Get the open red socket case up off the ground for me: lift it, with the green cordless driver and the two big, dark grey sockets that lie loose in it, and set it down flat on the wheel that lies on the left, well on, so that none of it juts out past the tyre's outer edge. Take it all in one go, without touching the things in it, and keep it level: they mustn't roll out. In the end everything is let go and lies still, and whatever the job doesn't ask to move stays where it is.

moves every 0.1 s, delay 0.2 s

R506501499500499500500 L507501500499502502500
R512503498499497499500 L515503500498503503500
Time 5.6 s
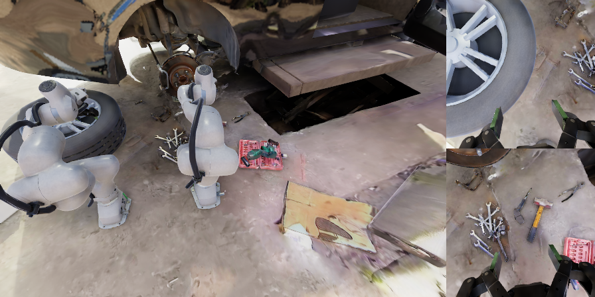C547 R471695525489589545597500523088e490651376 L312695489490588546598501519087e361650347

R523505496499495499500 L527505500495506506500
R529506496498494499500 L533506500494508507500
R520503497499496499500 L522504500496505505500
R519503497499496499500 L521504500497504504500
R522505497499494498500 L526506499495507506500
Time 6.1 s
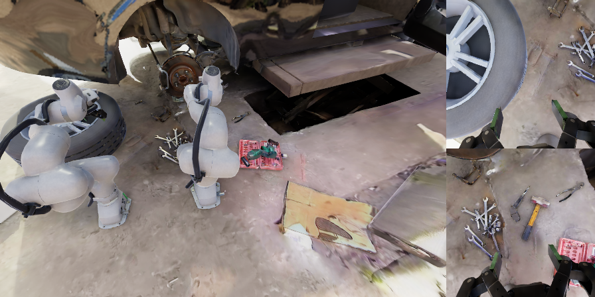C547 R479696524488589543596499529088e491652376 L321697489487590542599510510087e360651346

R532507495498493499500 L538508501494509507500
R520504497499496500500 L522504501497505504500
R518504498499496499500 L520504502496505503500
R524506497499494498500 L526506501494507505500
R533507496498494499500 L539509502493509506500
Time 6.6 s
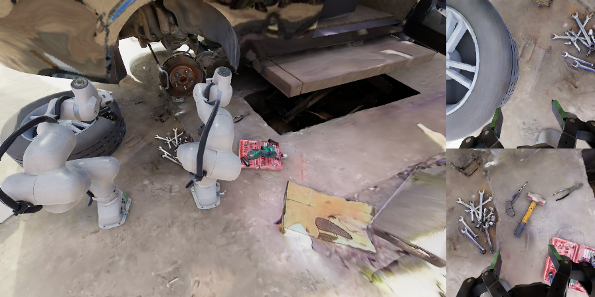C547 R490699522485590540593498538088e493652376 L335700490483591537598520498087e357650346

R520503498499496500500 L523504502496505503500
R518504498499496499500 L520505501497505502500
R522507497499494499500 L526507501495508504500
R532509496498493500500 L538510502493510505500
R520504498499496500500 L523505502496505503500
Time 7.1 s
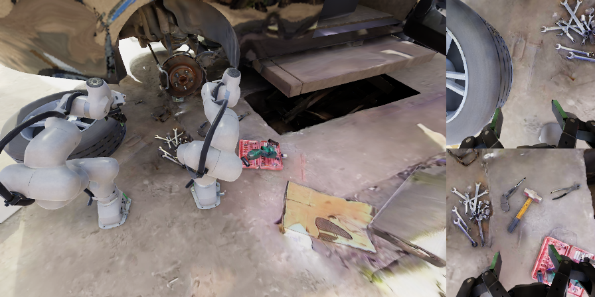C547 R500701521484591538589497545088e494652377 L346702490480593532596525485087e355647349

R518504498499496499500 L520504502496505502500
R522506497499494499500 L526507501495508503500
R532508495498493500500 L538511502493510504500
R519504499499496500500 L523506503496505502500
R517504499499496499500 L520505502496505502500
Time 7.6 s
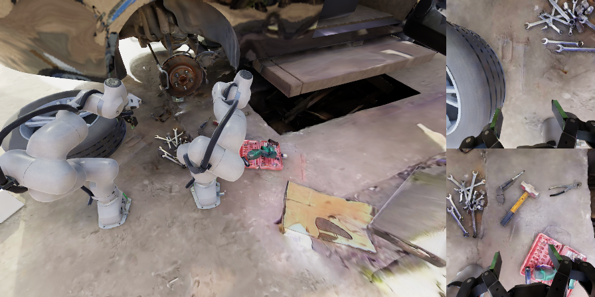C547 R514705518480592534584498555088e498650379 L363707491478594526589530466087e352640356

R523507497499494499500 L526507501496509502500
R533509495499493500500 L538511502494510503500
R519505499499496500500 L523507503496505501500
R516505499499496499500 L520506503496505501500
R522508497499494499500 L525508502495509502500
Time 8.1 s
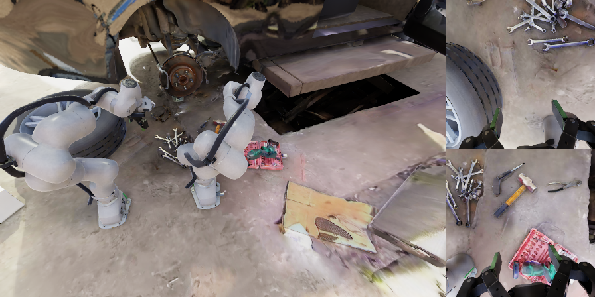C547 R526708517478592531578498562088e502649382 L377711492477595522582531452087e352634365

R533509495499493500500 L537512502494511502500
R520505498499496500500 L522506503496506501500
R517505499499496500500 L519505504497506500500
R522508497499494499500 L526508502496508500500
R532510495499493500500 L538513503494510500500
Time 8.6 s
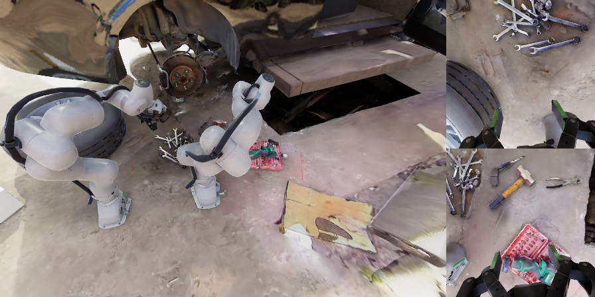C547 R536711516476593528573498569088e506648386 L389715493478596517574528439087e353629376

R519505499499496500500 L522508504496506500500
R517506499499496500500 L519506504498506500500
R523509496499494499500 L525508502497508500500
R532511495499493500500 L537513503495510500500
R519505499499495501500 L522508505496506500500
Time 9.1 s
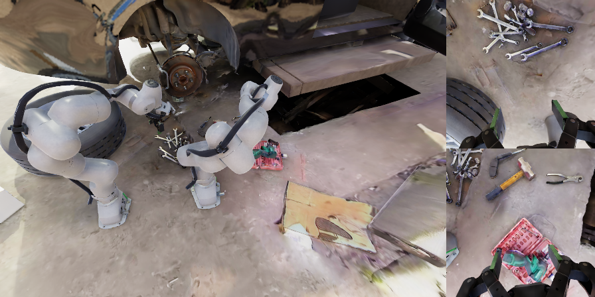C547 R547714514474593525566498575088e511647390 L402720494480597514565524428087e354626386

R517506499499495500500 L520507505498506499500
R522509496499494500500 L526509502498509498500
R531512494499493500500 L537514502496511498500
R519506498499496501500 L521509504496506499500
R517507499499496500500 L519507505497505498500
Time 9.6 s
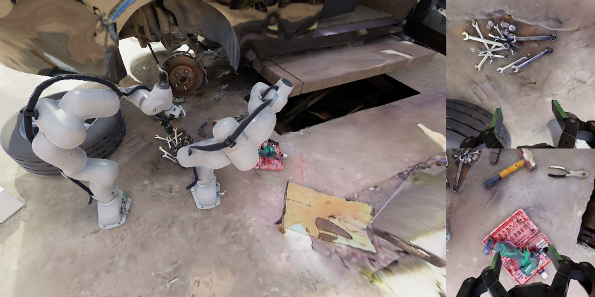C547 R559719512471593522558499582088e517647395 L417725495484598511553518417087e356624398

R522510496500494500500 L525509503498508497500
R531513495500493500500 L537515503496510496500
R519507498499496501500 L522510504497506498500
R516507499499496500500 L520507505498506498500
R521510496500494500500 L525509502499508497500
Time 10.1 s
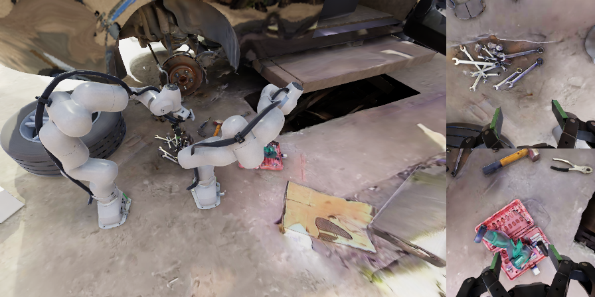C547 R571724511469593519550499587088e524649399 L430731497490599506542510410087e358624412

R530515494500493501500 L536516502497509495500
R518509498500496501500 L521511505498505497500
R517508500499496500500 L520508506499506497500
R520511496499494500500 L526509503499508496500
R529516495499493501500 L536517502498509494500
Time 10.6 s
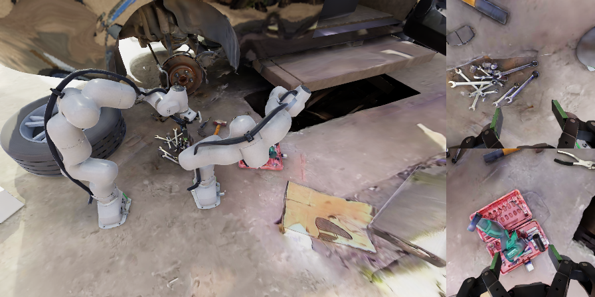C547 R580729509467593516542500591088e531653404 L442736499496600504531505405087e360626424

R518510499500496501500 L520512505498505496500
R516510498500496501500 L519508504499506496500
R519512495500494501500 L526509502500508494500
R527518495500493501500 L536517503499508492500
R517512500500495501500 L521514504499505496500
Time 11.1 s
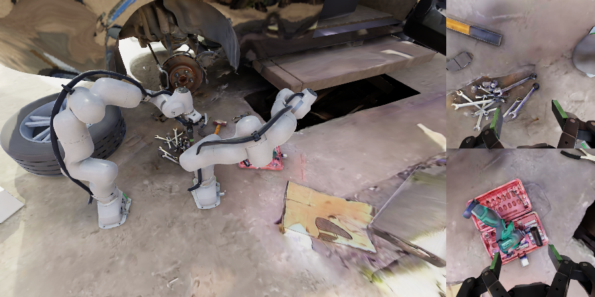C547 R590735507465593512533500594088e537658408 L455741500505600502519501402087e362629433

R515511498500496500500 L519510505499505496500
R518514495500494501500 L526510503500507493500
R524522494500493501500 L535519502499508490500
R515515499500496501500 L520515503499505494500
R513513499500496500500 L519511504500504495500
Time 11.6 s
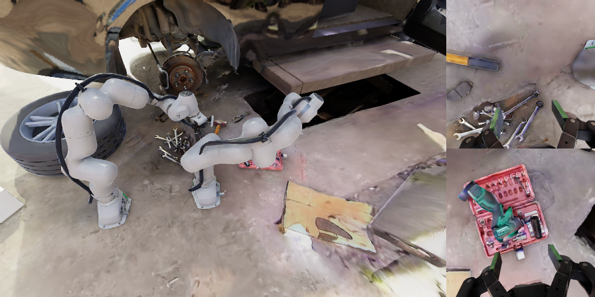C547 R600743506462592509523500597088e543664413 L469748501517599499507498400087e366635444

R514516495500494501500 L525511503501506493500
R518524496500494502500 L531519502500507490500
R513518500500496501500 L519516504500504493500
R508511499499496500500 L514509504501503495500
R505509496500496500500 L514507501501503495500
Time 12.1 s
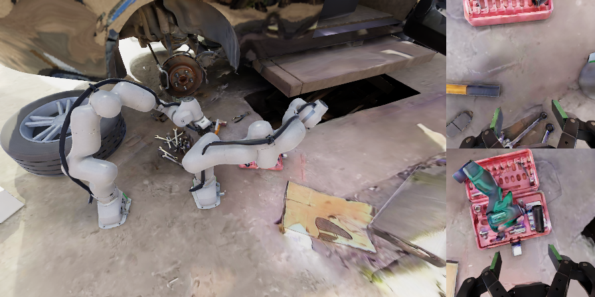C547 R607753505459591506515500599088e549672418 L481756503530595496497497400087e369642454

R506514497500497501500 L516512500500503494500
R506513499 L511512502500503495500
R505508500500498500500 L508505502501502497500
R503505500 L507503500501501498500
R502506499500498501500 L507505500500501498500
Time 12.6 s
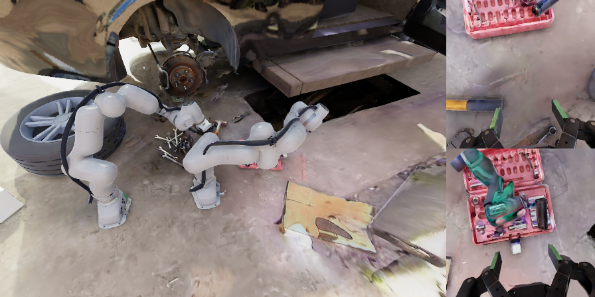C547 R609758504458591504510500600088e551677421 L487761503537593496492499400087e370648459

R502507498 L506507501500501497500
R503506499500498500500 L506507502500502497500
R503505499 L505506501501502497500
R501504500 L504503500
R501502500 L502501500
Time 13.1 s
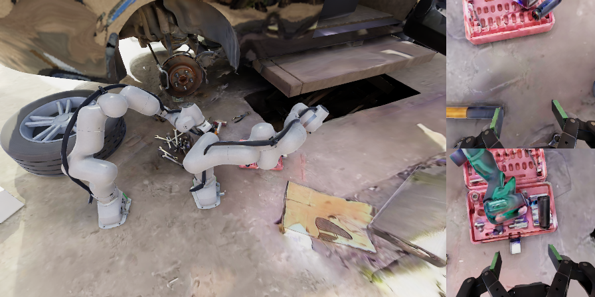C547 R610761503458591503507500600088e552678422 L489764504541591495490499401087e371650461

hold
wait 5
R502515498
R503530496
R502529497
R499526499
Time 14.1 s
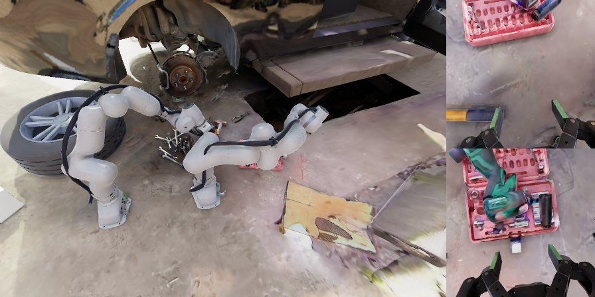C547 R611765503458591503506500600088e552680422 L490764504542591496489500401087e371651462

R498524500
R496532500
R495532501
R495519501
R494510501
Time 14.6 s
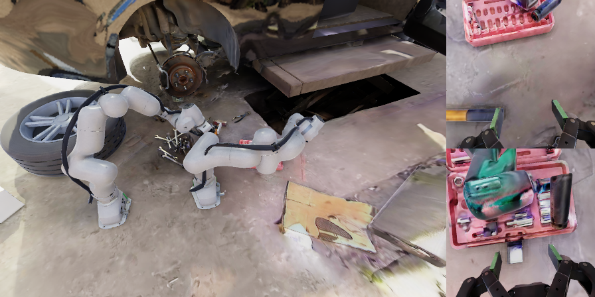C547 R610780502458591503506500600088e554686421 L490764504542591496489500401087e371651462

R494505500
R494503500
R493501502500499500500
R492500504
R490500507500497500500
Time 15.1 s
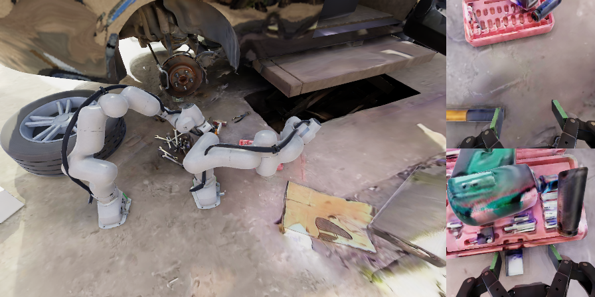C547 R607785503458591503506500600088e554688420 L490764504542591496489500401087e371651462

R486500510500496501500
R480500514500493501500
R475500515500493502500
R470500516499492503500
R467499516499492503500
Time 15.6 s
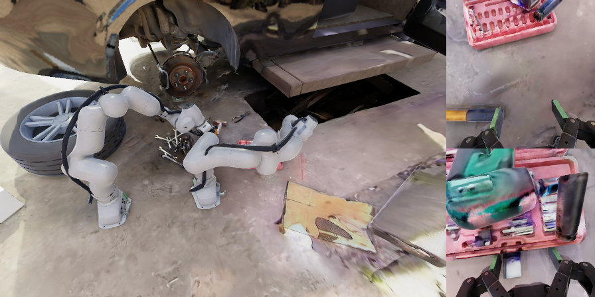C547 R604785507460592499498500600088e555688422 L490764504542591496489500401087e371651462

R466499517499491503500
R466499516500491503500
R467500515500492503500
R500500500500500500500
R500500500500500500500
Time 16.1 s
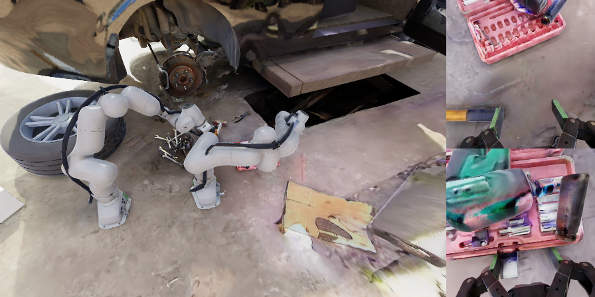C547 R595784514460591493482500598088e555687425 L490764504542591496489500401087e371651462

R506500494
R497500500
R497500503
hold
hold
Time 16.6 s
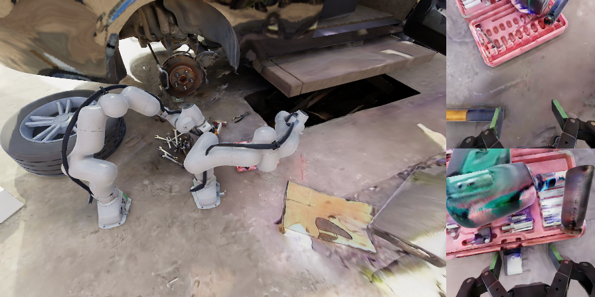C547 R594785514460591493481500598088e555687425 L490764504542591496489500401087e371651462

hold
hold
Le491507510
Le483514520
L499500502e477521526
L499500503e478522525
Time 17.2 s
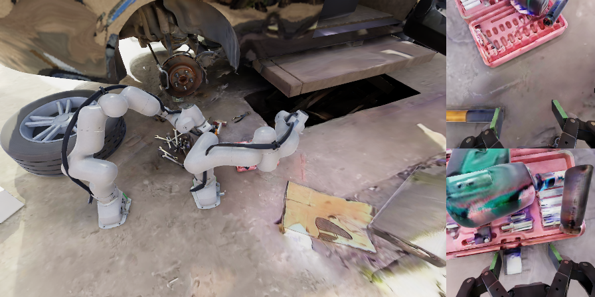C547 R595785514460591493482500598088e555687426 L490764503542591496489500401087e369652464

hold
hold
hold
hold
hold
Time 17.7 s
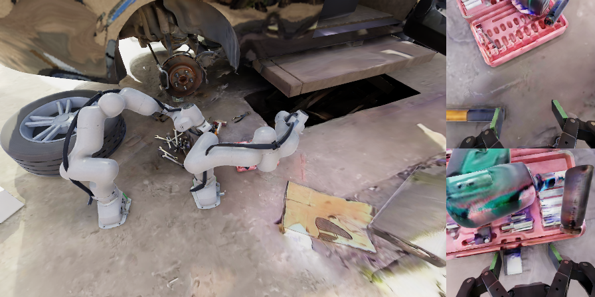C547 R594785514460591493482500598088e555687425 L490764504543590496489500401087e362659472

hold
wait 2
R502496501 L503500501
R504492501 L506501503500502500500
R507483500 L512501505500504500500
R508476499 L515502507499505500500
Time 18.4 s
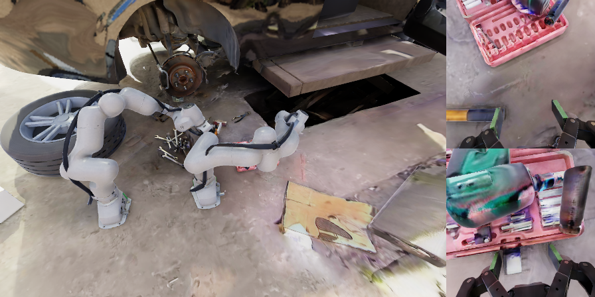C547 R595784514460592493482499598088e555687425 L491764504542591496489500401087e363659472

R509469495500503500500 L520502510500506500500
R508467492500506500500 L522502511500507500500
R506473479500511500500 L524502511500507500500
R503480471500515500500 L523502511500507500500
R500490478501510500500 L515501508500505500500
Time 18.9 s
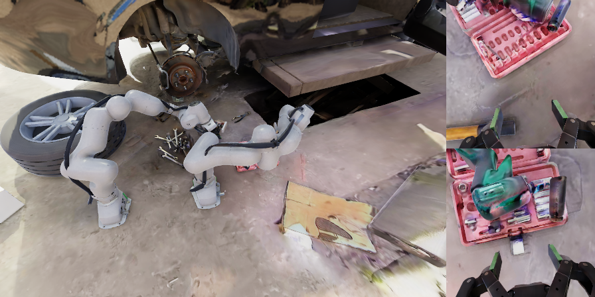C547 R599771512460592496489499599088e553682423 L499765508541591492478501402087e368667475

R496496478501510499500 L514501508500505500500
R494499475499513499500 L517501509500506500500
R496498478500510499500 L515501508500504500500
R495498477501509500500 L516502507500504500500
R494500484500510500500 L513501508501505500500
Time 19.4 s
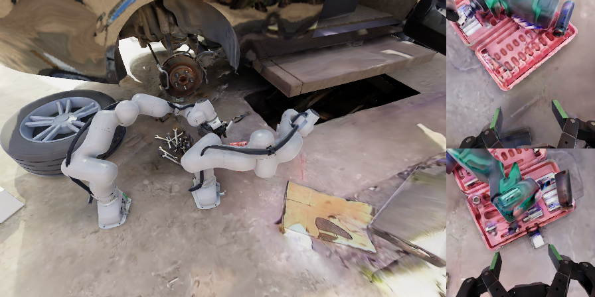C547 R599767501461592504510500600088e549678410 L507765512540591488469502405087e375675476

R494501483500510499500 L514502509500505500500
R495500482501510499500 L513502506500503500500
R495500488500509499500 L509501505500502500500
R496501491500508500500 L506500506500502500500
R497500492500506500500 L506501504500502500500
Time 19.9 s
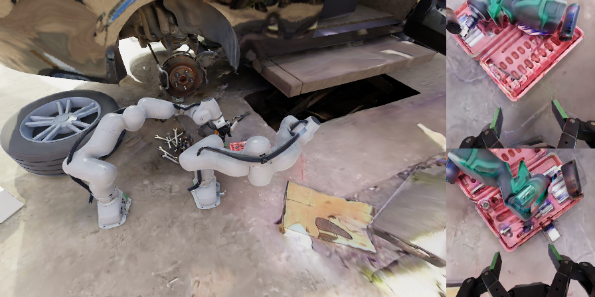C547 R597766489463592513529498596088e541676397 L514766515539591486461502408087e383683475

R498500493500505500500 L505501503
R498500495500505500500 L504501502500501500500
R498501495500506499500 L503501504
R498501493500507499500 L504501504499502500500
R497501492500507500500 L504501503
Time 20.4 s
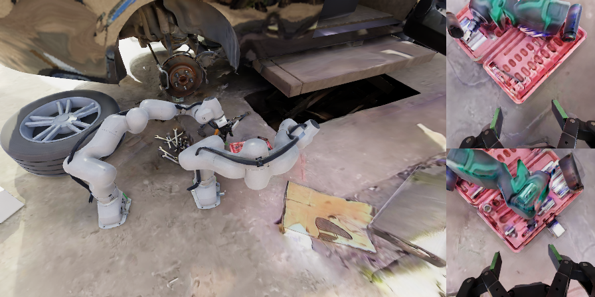C547 R596766486465592517540498592088e538675392 L517766517538591485458502409087e386686474

R499500496500503500500 L502500502
hold
hold
hold
hold
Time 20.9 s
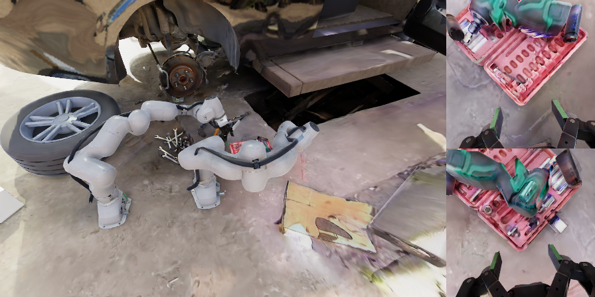C547 R595766484467592520546497589088e535674389 L518766517538591484457502410087e388688473

hold
hold
hold
hold
hold
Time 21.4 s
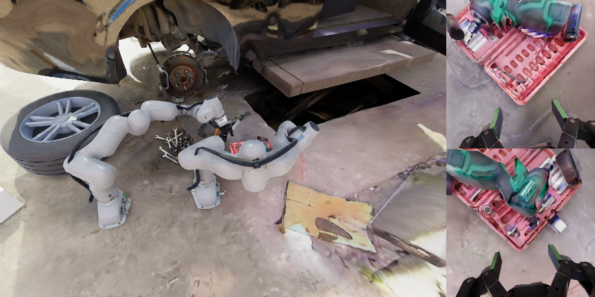C547 R596767484467592520546498589088e535674389 L518766517538591483457502410087e388688473

R501510499 L502509500
R503519498 L503518500
R501528500 L505528500
R498530503 L506530500
R495528504 L506527500
R495525504 L506524500
R497514503 L504513501
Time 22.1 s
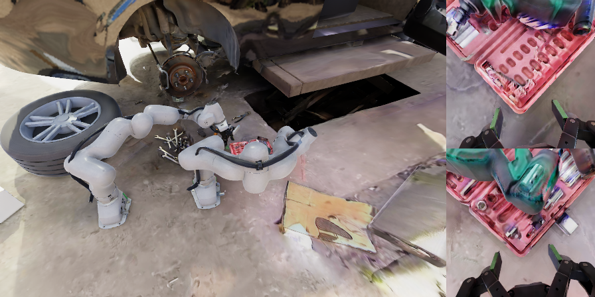C547 R595778484466592519546498589088e537678390 L519778517538591483457501410087e390694473

R498509502 L504508501
R497508502 L503506501
R496509503 L503508499
R496507504 L504507499
R497503503 L504502501
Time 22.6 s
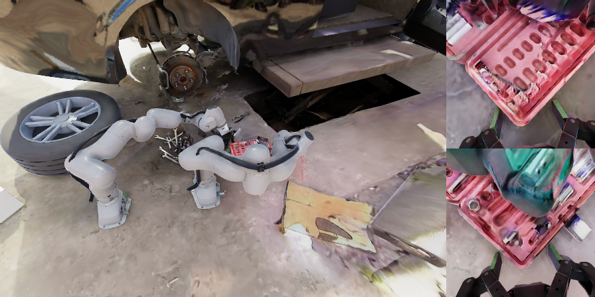C547 R593784484466592519546498589088e539681390 L521784516538591483457501410087e393699471

R498502502 L503501501
R497501502 L503501499
R497500502 L503500499
R496500502500500501500 L504499499
R496500502 L504499498
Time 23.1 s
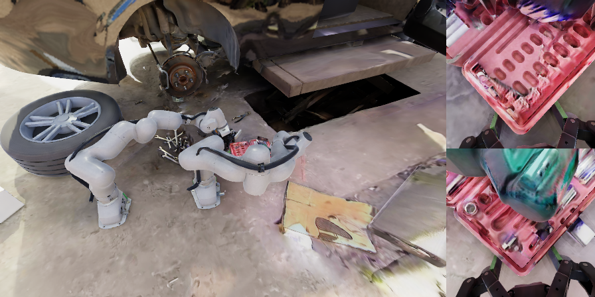C547 R592786485466592519546498589088e539681390 L522785515538591483457502410087e395701470

R495499503 L506498497
R493499504 L507498495500500499500
R491499505500500502500 L509497494
R489498506 L511496492
R489498506 L511496492500500498500
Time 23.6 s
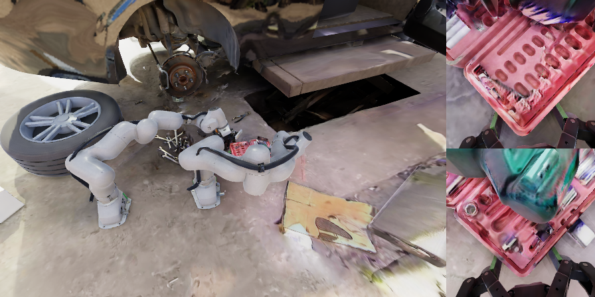C547 R592786485466592519546498589088e539681390 L523785516538591484457502410087e396701470

R487498507 L513495491
R484497508501500503500 L515494489499500496500
R484497508501500503500 L515494489499500496500
R484497508501500504500 L515494489499500496500
R485497508501500504500 L515494489499500496500
R485497508501500504500 L515494489499500496500
R485497508501499504500 L515494489499500496500
R485497508501499503500 L515494489499500497500
R485497508501499503500 L515494489499500497500
R485497508501500503500 L515494489499500497500
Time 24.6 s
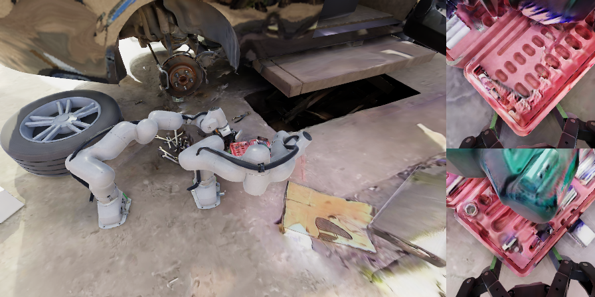C547 R592786485466592519546498589088e539681390 L523785516538591484457502410088e396701469

R485497508501500503500 L515494489499500497500
R485497508501500503500 L515494489499500497500
R481496511501499504478 L519491487499500496478
R477494513501499505478 L523488485499500495478
R477492513502499505478 L523486486499500495478
R477490514502499505490 L524484486499500495490
R476488514502499506490 L523480486499500495490
R475486514503499506490 L521476486500500495490
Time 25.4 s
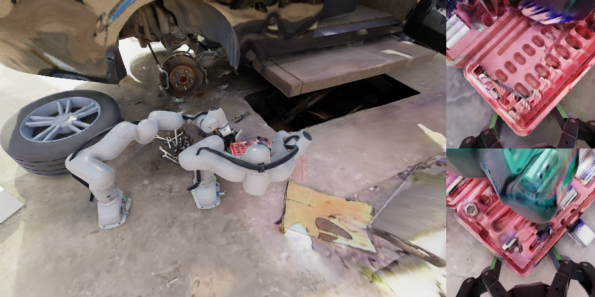C547 R592786485466592519546499589088e539681390 L523785516537591484457502410088e396701469

R471484514503499507490 L518473486500500496490
R470483514503499508490 L516471485500500496490
R466481515503499508490 L513470486500500497490
R463480516504499508490 L510469487501499497490
R455478517504499508490 L502467489501499497490
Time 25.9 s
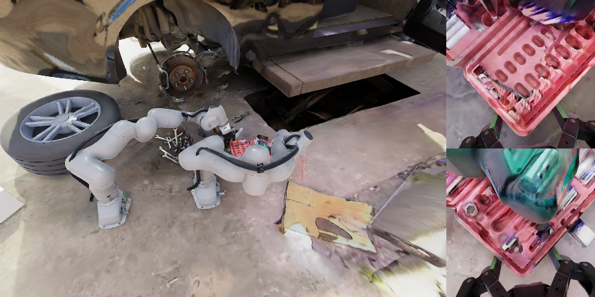C547 R591782486464591520546498589088e538681389 L522780516535592486457503410088e394696470

R449477518504498508490 L496467488501499497490
R445476520503497507490 L491469490500498496490
R444476520502497506490 L490471489499498495490
R448478518502497506490 L494475488499498494490
R447479518502497505490 L493476489499498494490
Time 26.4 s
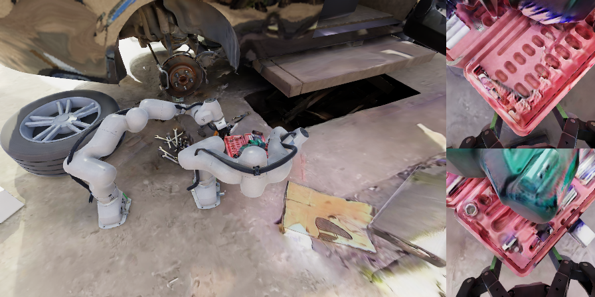C547 R579776490460589523544497590088e535679385 L510770518532594490459504409088e384683474

R446479519502496505490 L492475489499497494490
R443478520501496505490 L488475489499497494490
R452481517501496505490 L497478489499497494490
R453482516501496505490 L499479488499497494490
R451481517501496505490 L497479489499497494490
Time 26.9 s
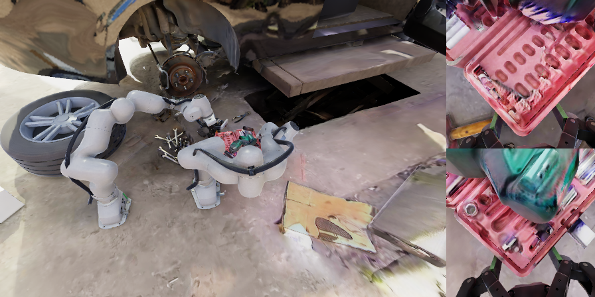C547 R564770494459589521540497592088e531676383 L494763519532594491463504407088e369670476

R442479520501495505490 L487476491499496494490
R449482517501496505490 L495479491499497494490
R453483514501496505490 L499480489500497494490
R452482515501495505490 L498479489500496494490
R442479519501494505490 L487476491500495495490
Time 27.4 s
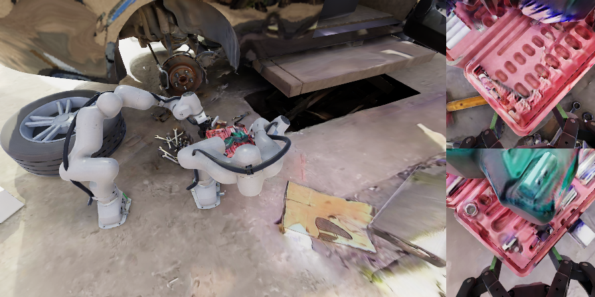C547 R552766499458589518534497594088e530673383 L480759520533594493469504405088e356661474

R448482516501496505490 L495479492500496495490
R452483513501496505490 L499481491500496494490
R452482513501495505490 L498480490500495494490
R441479517500493505490 L487476491500494494490
R448482515500495505490 L495478494500496494490
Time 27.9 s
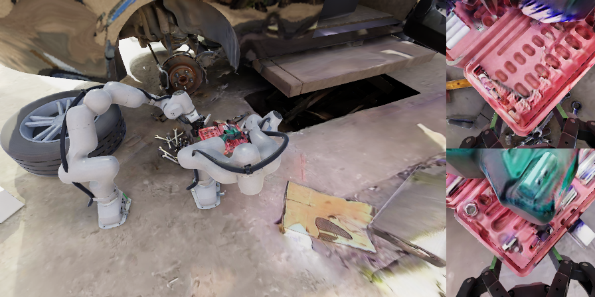C547 R539761503457589516527496596088e529672383 L466754519533594496476505403088e347652469

R452483512500496505490 L499480493500496494490
R451482510500495505490 L498479493500496494490
R441479513500494505490 L488475493500494494490
R448482512500495505490 L495478495500495494490
R452483509501495505490 L499479495501496494490
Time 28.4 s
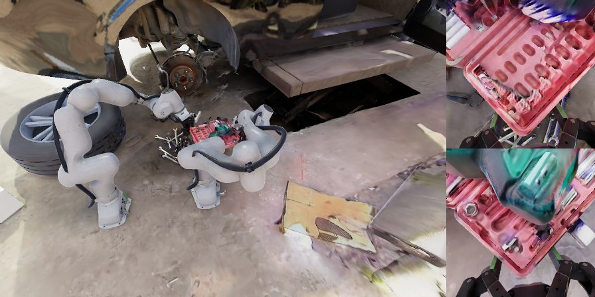C547 R525756509456589512519497598088e531670386 L451749518533594499484504401087e337644461

R451482508501495505490 L497478494501495494490
R442479511500494505490 L487475494501494495490
R448482509500495505490 L494478496501495495490
R452482507500496505490 L498478496501496495490
R451481504500496505490 L496476495501496495490
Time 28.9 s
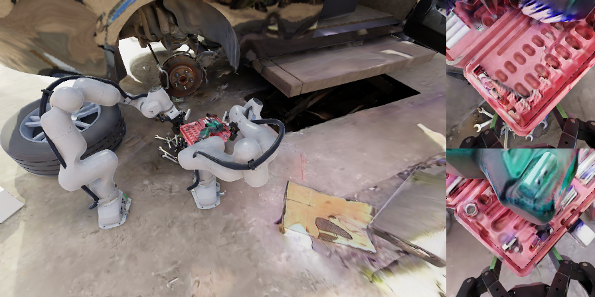C547 R510751513455589508511496599088e533669390 L436744517533594502492505400087e326638450

R442478506500495505490 L486474495501495495490
R449482505500496505490 L494478497501496494490
R453482503500496505490 L497478496501496494490
R452480501500496505490 L495476495501496495490
R442477503500495504490 L486473495501495495490
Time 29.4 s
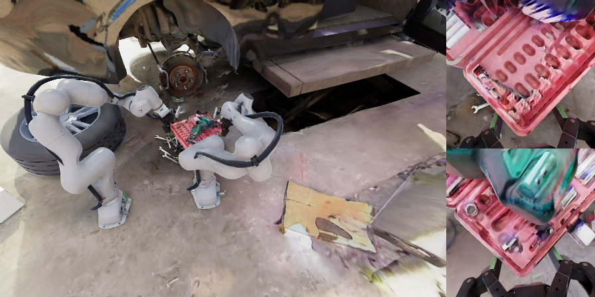C547 R497746516454589505505496600088e536668395 L422740515534594504498505400087e316636440

R450481503500496504490 L493477498501496495490
R453482500500497505490 L496478497501497495490
R453481498500497505490 L495476496501497495490
R443476498500497504490 L486474496501496495490
R450480499500497504490 L492478498501497495490
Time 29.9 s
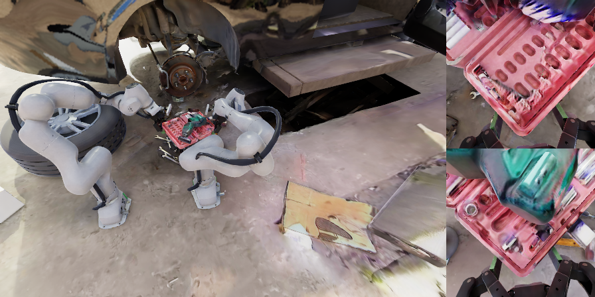C547 R485741518454589503500497600088e538666399 L410735513534594506503505400087e306637432

R454482498500498505490e510506512 L496479498501498495490
R454481496500498505490e509506511 L495478498501498495490
R444476495500498505490 L485475497501498495490
R450480496500498504490 L491479498501498495490
R455481495501499505490 L495480499501499495490
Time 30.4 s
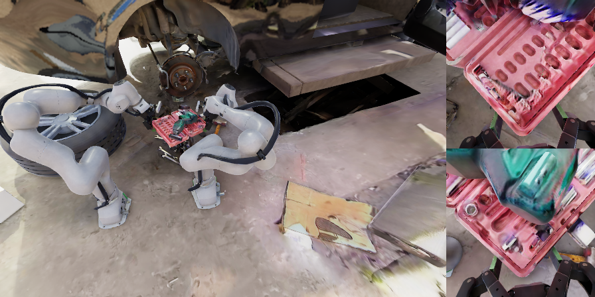C547 R469735518454589501497497600088e540665404 L394728511533594507507505400087e294642421

R455481494501500504490 L495480498501499495490
R445477492501500505490 L485477497501500495490
R452480494500499504490 L492480498501499495490
R456481495500499504490 L496482498501499495490
R455480494500500504490 L495482498501499496490
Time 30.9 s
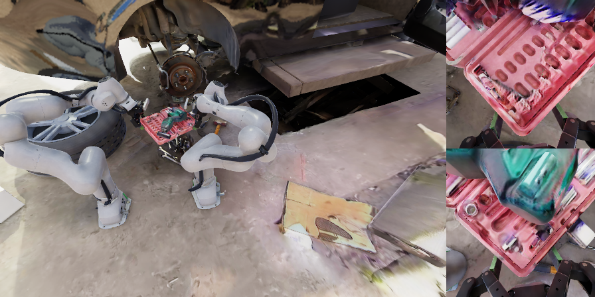C547 R453729517454589502496496600087e541663410 L379722509534594507507505400087e285649409

R445477492501500505490 L484480497501500496490
R452481493500500505490 L491483498500500495490
R456481495500500505490 L495485499500500495490
R455480495501500505490 L494484499500500496490
R445478494501500505490 L484482497501500496490
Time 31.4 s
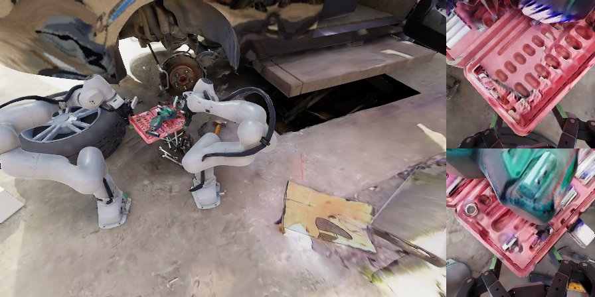C547 R439725515454589501496497600087e541658419 L365718507534594507508505400087e280655399

R453481494501500505490 L492486496500500496490
R457482494501500504490 L496489498500500495490
R456481495501501504490 L495488500500500496490
R445479494501500505490 L484487498500500496490
R451481495501500505490e493489530 L491489497500500496490
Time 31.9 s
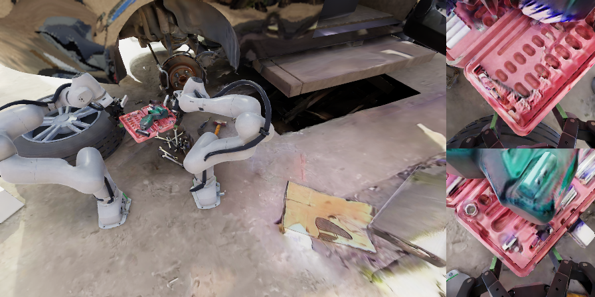C547 R425722514454589502496496600087e538653427 L351715506533594507507505400087e278659392

R456482496501500505490 L495490498500500495490
R456481495501500505490 L495490499500501496490
R445480495502500505490 L485490499500500496490
R452481495502500505490 L491491498500500496490
R456482495501500505490 L495493499500500496490
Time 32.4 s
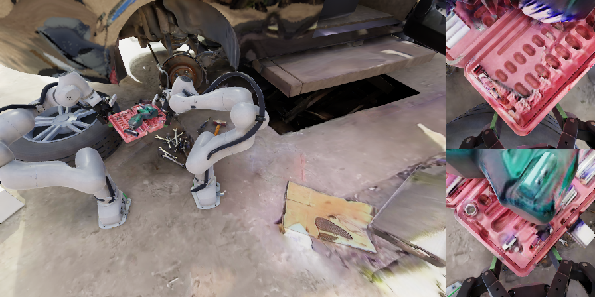C547 R409720512454589501496496600087e532646437 L335712504532595507508505400087e276664386

R456482495501500505490 L495493500500501496490
R445481495502500505490 L485493500500501496490
R452481495502500505490 L491493499500501496490
R456482495501500505490 L495494500499501496490
R455481496501500505490 L495494501499501497490
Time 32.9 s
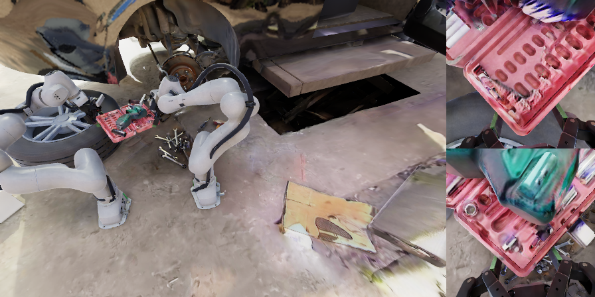C547 R393719510454589502496496600087e521638447 L318712502531595508508505400087e276667381

R444481495501500505490 L484494501499501497490
R452481496502500506490 L492495501500501497490
R456481496502500506490 L496495501500501496490
R455481497501500506490 L495495503500501496490
R443481495501500505490 L484495502499501496490
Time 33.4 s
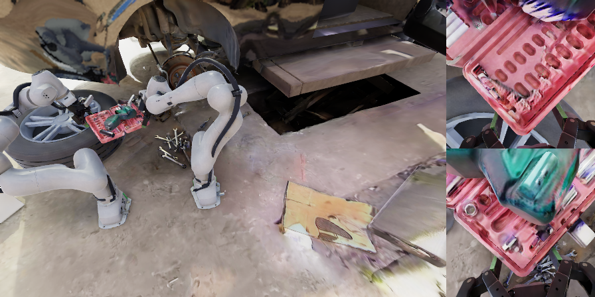C547 R378719509455589502496496600087e507631453 L304711501529595507508505400087e276668379

R451481496501500505490 L491495502500501496490
R456481496501500505490 L496496503500501496490
R454481497501500506490 L495495504500501496490
R443480496501500506490 L484495504500501497490
R451480496501500506490 L491495504500501497490
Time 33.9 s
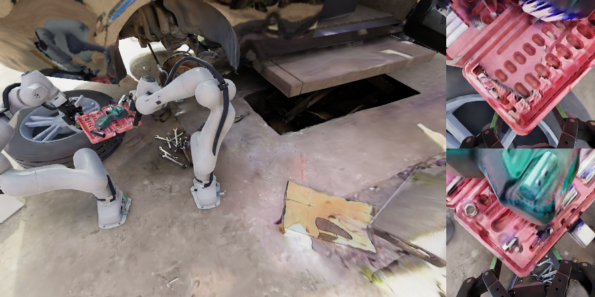C547 R364720508455589502496496600087e494628456 L290711500528596507508505400087e276670378

R456480497501500506490 L496496506499501497490
R454480498501500506490 L495496507499501496490
R443480497501500506490 L483495507499501496490
R450480495501500505490 L491496505500501496490
R455480496501500505490e462499480 L495496506499501497490
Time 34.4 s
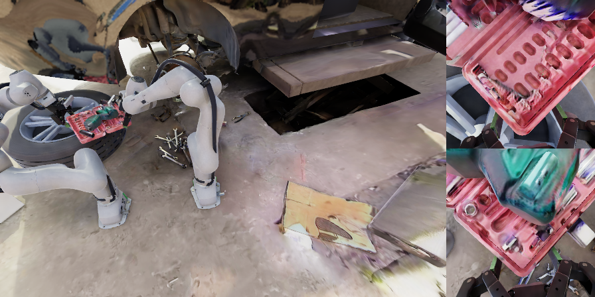C547 R348720508455589502496496600087e477626455 L273711500527596507508505400087e275670380

R454481498501499505490 L495496508499501497490
R444481497501500505490 L485495508499501496490
R451480494501500505490 L492496506499501496490
R456481495500499505490 L496496506499501496490
R455480498500499506490 L496495509499501496490
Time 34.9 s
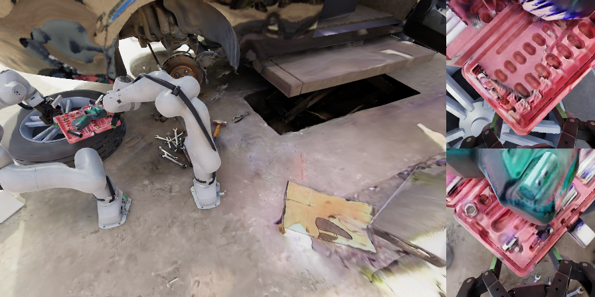C547 R331720508455589503497495600087e454627444 L257712500526596507508505400087e274670384

R444481498500499505490 L485496510499501496490
R451482493500500505490 L492497507499502496490
R455481495500499505490 L496497508499501495490
R454480497500499505490 L495496510499501495490
R444481497500499505490 L484498510499501495490
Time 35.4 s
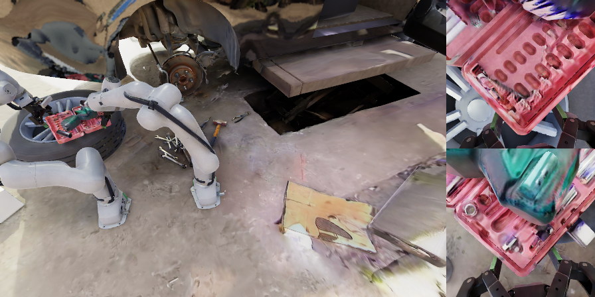C547 R317721509455589502497496600087e435634436 L242713501525597507508505400087e272670390

R452482495500499505490 L492498509499502495490
R456481494499499504490 L497500509498502494490
R455479496499499502490 L495501509497501492490
R453480495499499502490 L493503509498501492490
R456485495499499502490e479520513 L497505510498502492490
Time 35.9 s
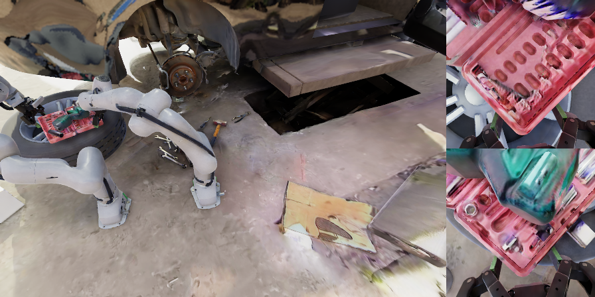C547 R305721510456590502497497600087e425641436 L230714502526596506508504400087e270671398

R464487495499499503490e486515514 L505504509498501492490
R469485495499499503490 L510501510499501493490
R472487494500499504490 L513501509499502493490
R477490491500499504490 L518502507499502494490
R479488492500499505490 L520498507499502494490
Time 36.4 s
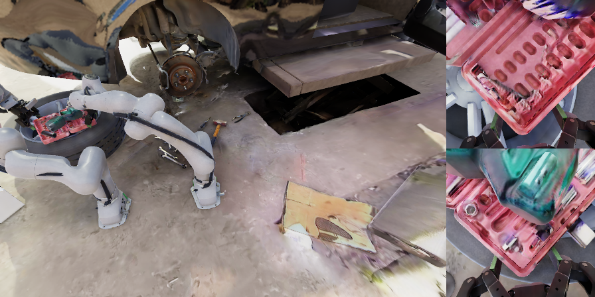C547 R293723511462592499496499600087e415651441 L218721503532595504508501400087e269674409

R480488493500499505490 L521498507500501495490
R481488493500499505490 L521497506500501495490
R482490493500499505490 L520499506500501495490
R483491493500499505490 L520500507499501495490
R485490494500499505490 L518497506499501496490
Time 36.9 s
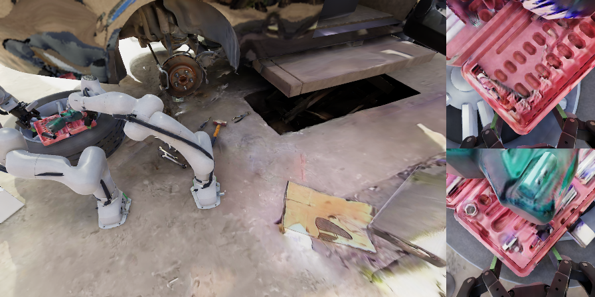C547 R292725511463593499496500600087e413653441 L217724503533594503508500400086e268675410

R487490495500499504490 L516496506500501496490
R488491496500499504490 L514497505500501497490
R488490496500499504490 L514497505500501497490
R488489495500500504490 L514497505500501497490
R488489495500500504490 L514497505500501497490
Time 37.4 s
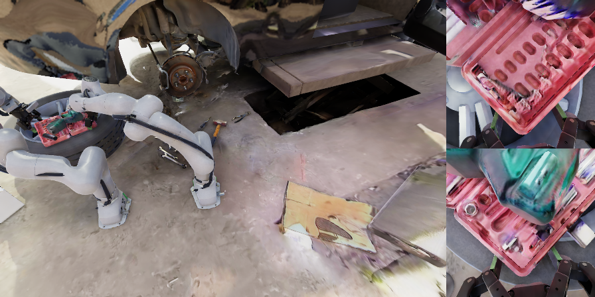C547 R293727511464593499496500600087e413653441 L217726503533594503508500400086e268676410

R488489495500500504490 L514497505500501497490
R488489495500500504490 L514497505500501496490
R488489495500500504490 L514497505500501497490
R488489495500500504490 L514497505500501497490
R488489495500500504490 L514497505500501497490
R490493496500500503514 L512498504499501497514
R491498496 L510498504
R494499497 L508499503
R496499499500500502500 L504500502500500499500
R499499499 L500500501
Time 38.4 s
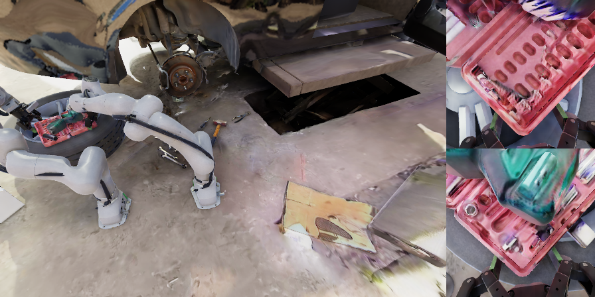C547 R292727511463593499496500600088e413653441 L217726503534594502507500400088e268676411

R502499500499500500500 L497501500
R505496501 L494498500
R508493500 L493495501
R509485500 L495486501
R508480498 L496480501
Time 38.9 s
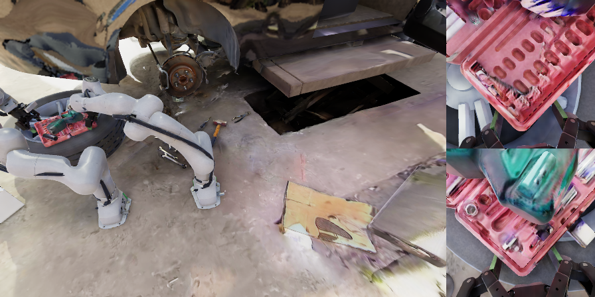C547 R293727511462593498496500600088e413652441 L216725503534594503508500400087e268676412

R504474495 L498474500
R503473494 L499473501
R502475493 L500476501
R502479493 L501479501
R502489496 L501489501
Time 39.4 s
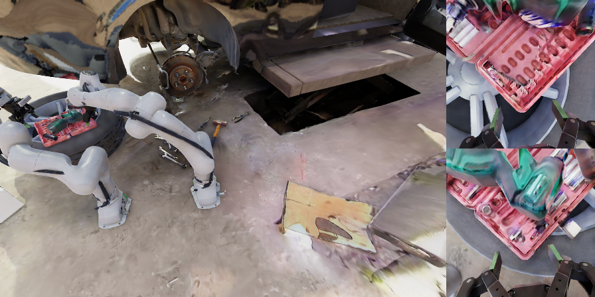C547 R294715509462593498496500600088e417649441 L214714503534594503508500400087e270673418

R502496499 L501497500
R503501502
R502500502
R502499502
R502499502
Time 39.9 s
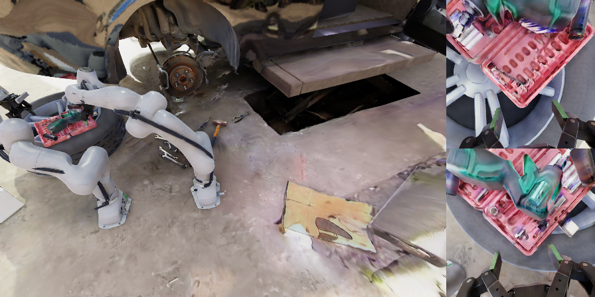C547 R295712507462593498496501600088e418647440 L214710503534594502507500400087e271671422

R502499502
hold
hold
hold
hold
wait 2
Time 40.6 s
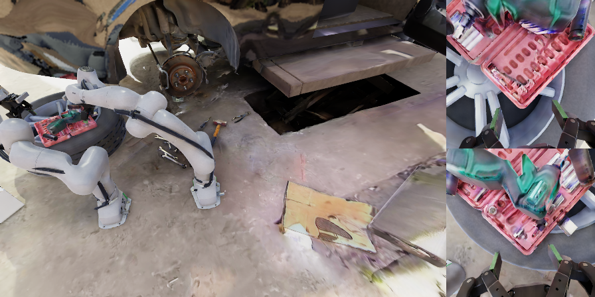C547 R295711508463593498496501600088e418647440 L214710503535594502507500400087e271671422

hold
hold
hold
hold
hold
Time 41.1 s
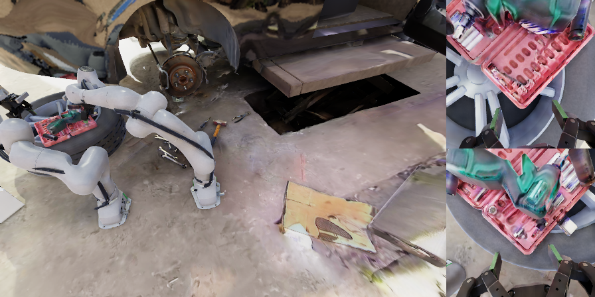C547 R295711508463593498496501600088e418647440 L214710503535594502507500400087e271671422

hold
hold
hold
hold
hold
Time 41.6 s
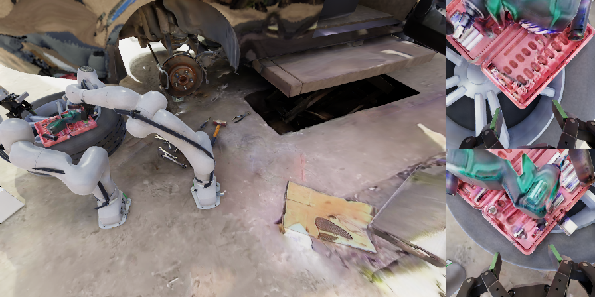C547 R295711508463593498496501600088e418647440 L214710503535594502507500400087e271671422

done
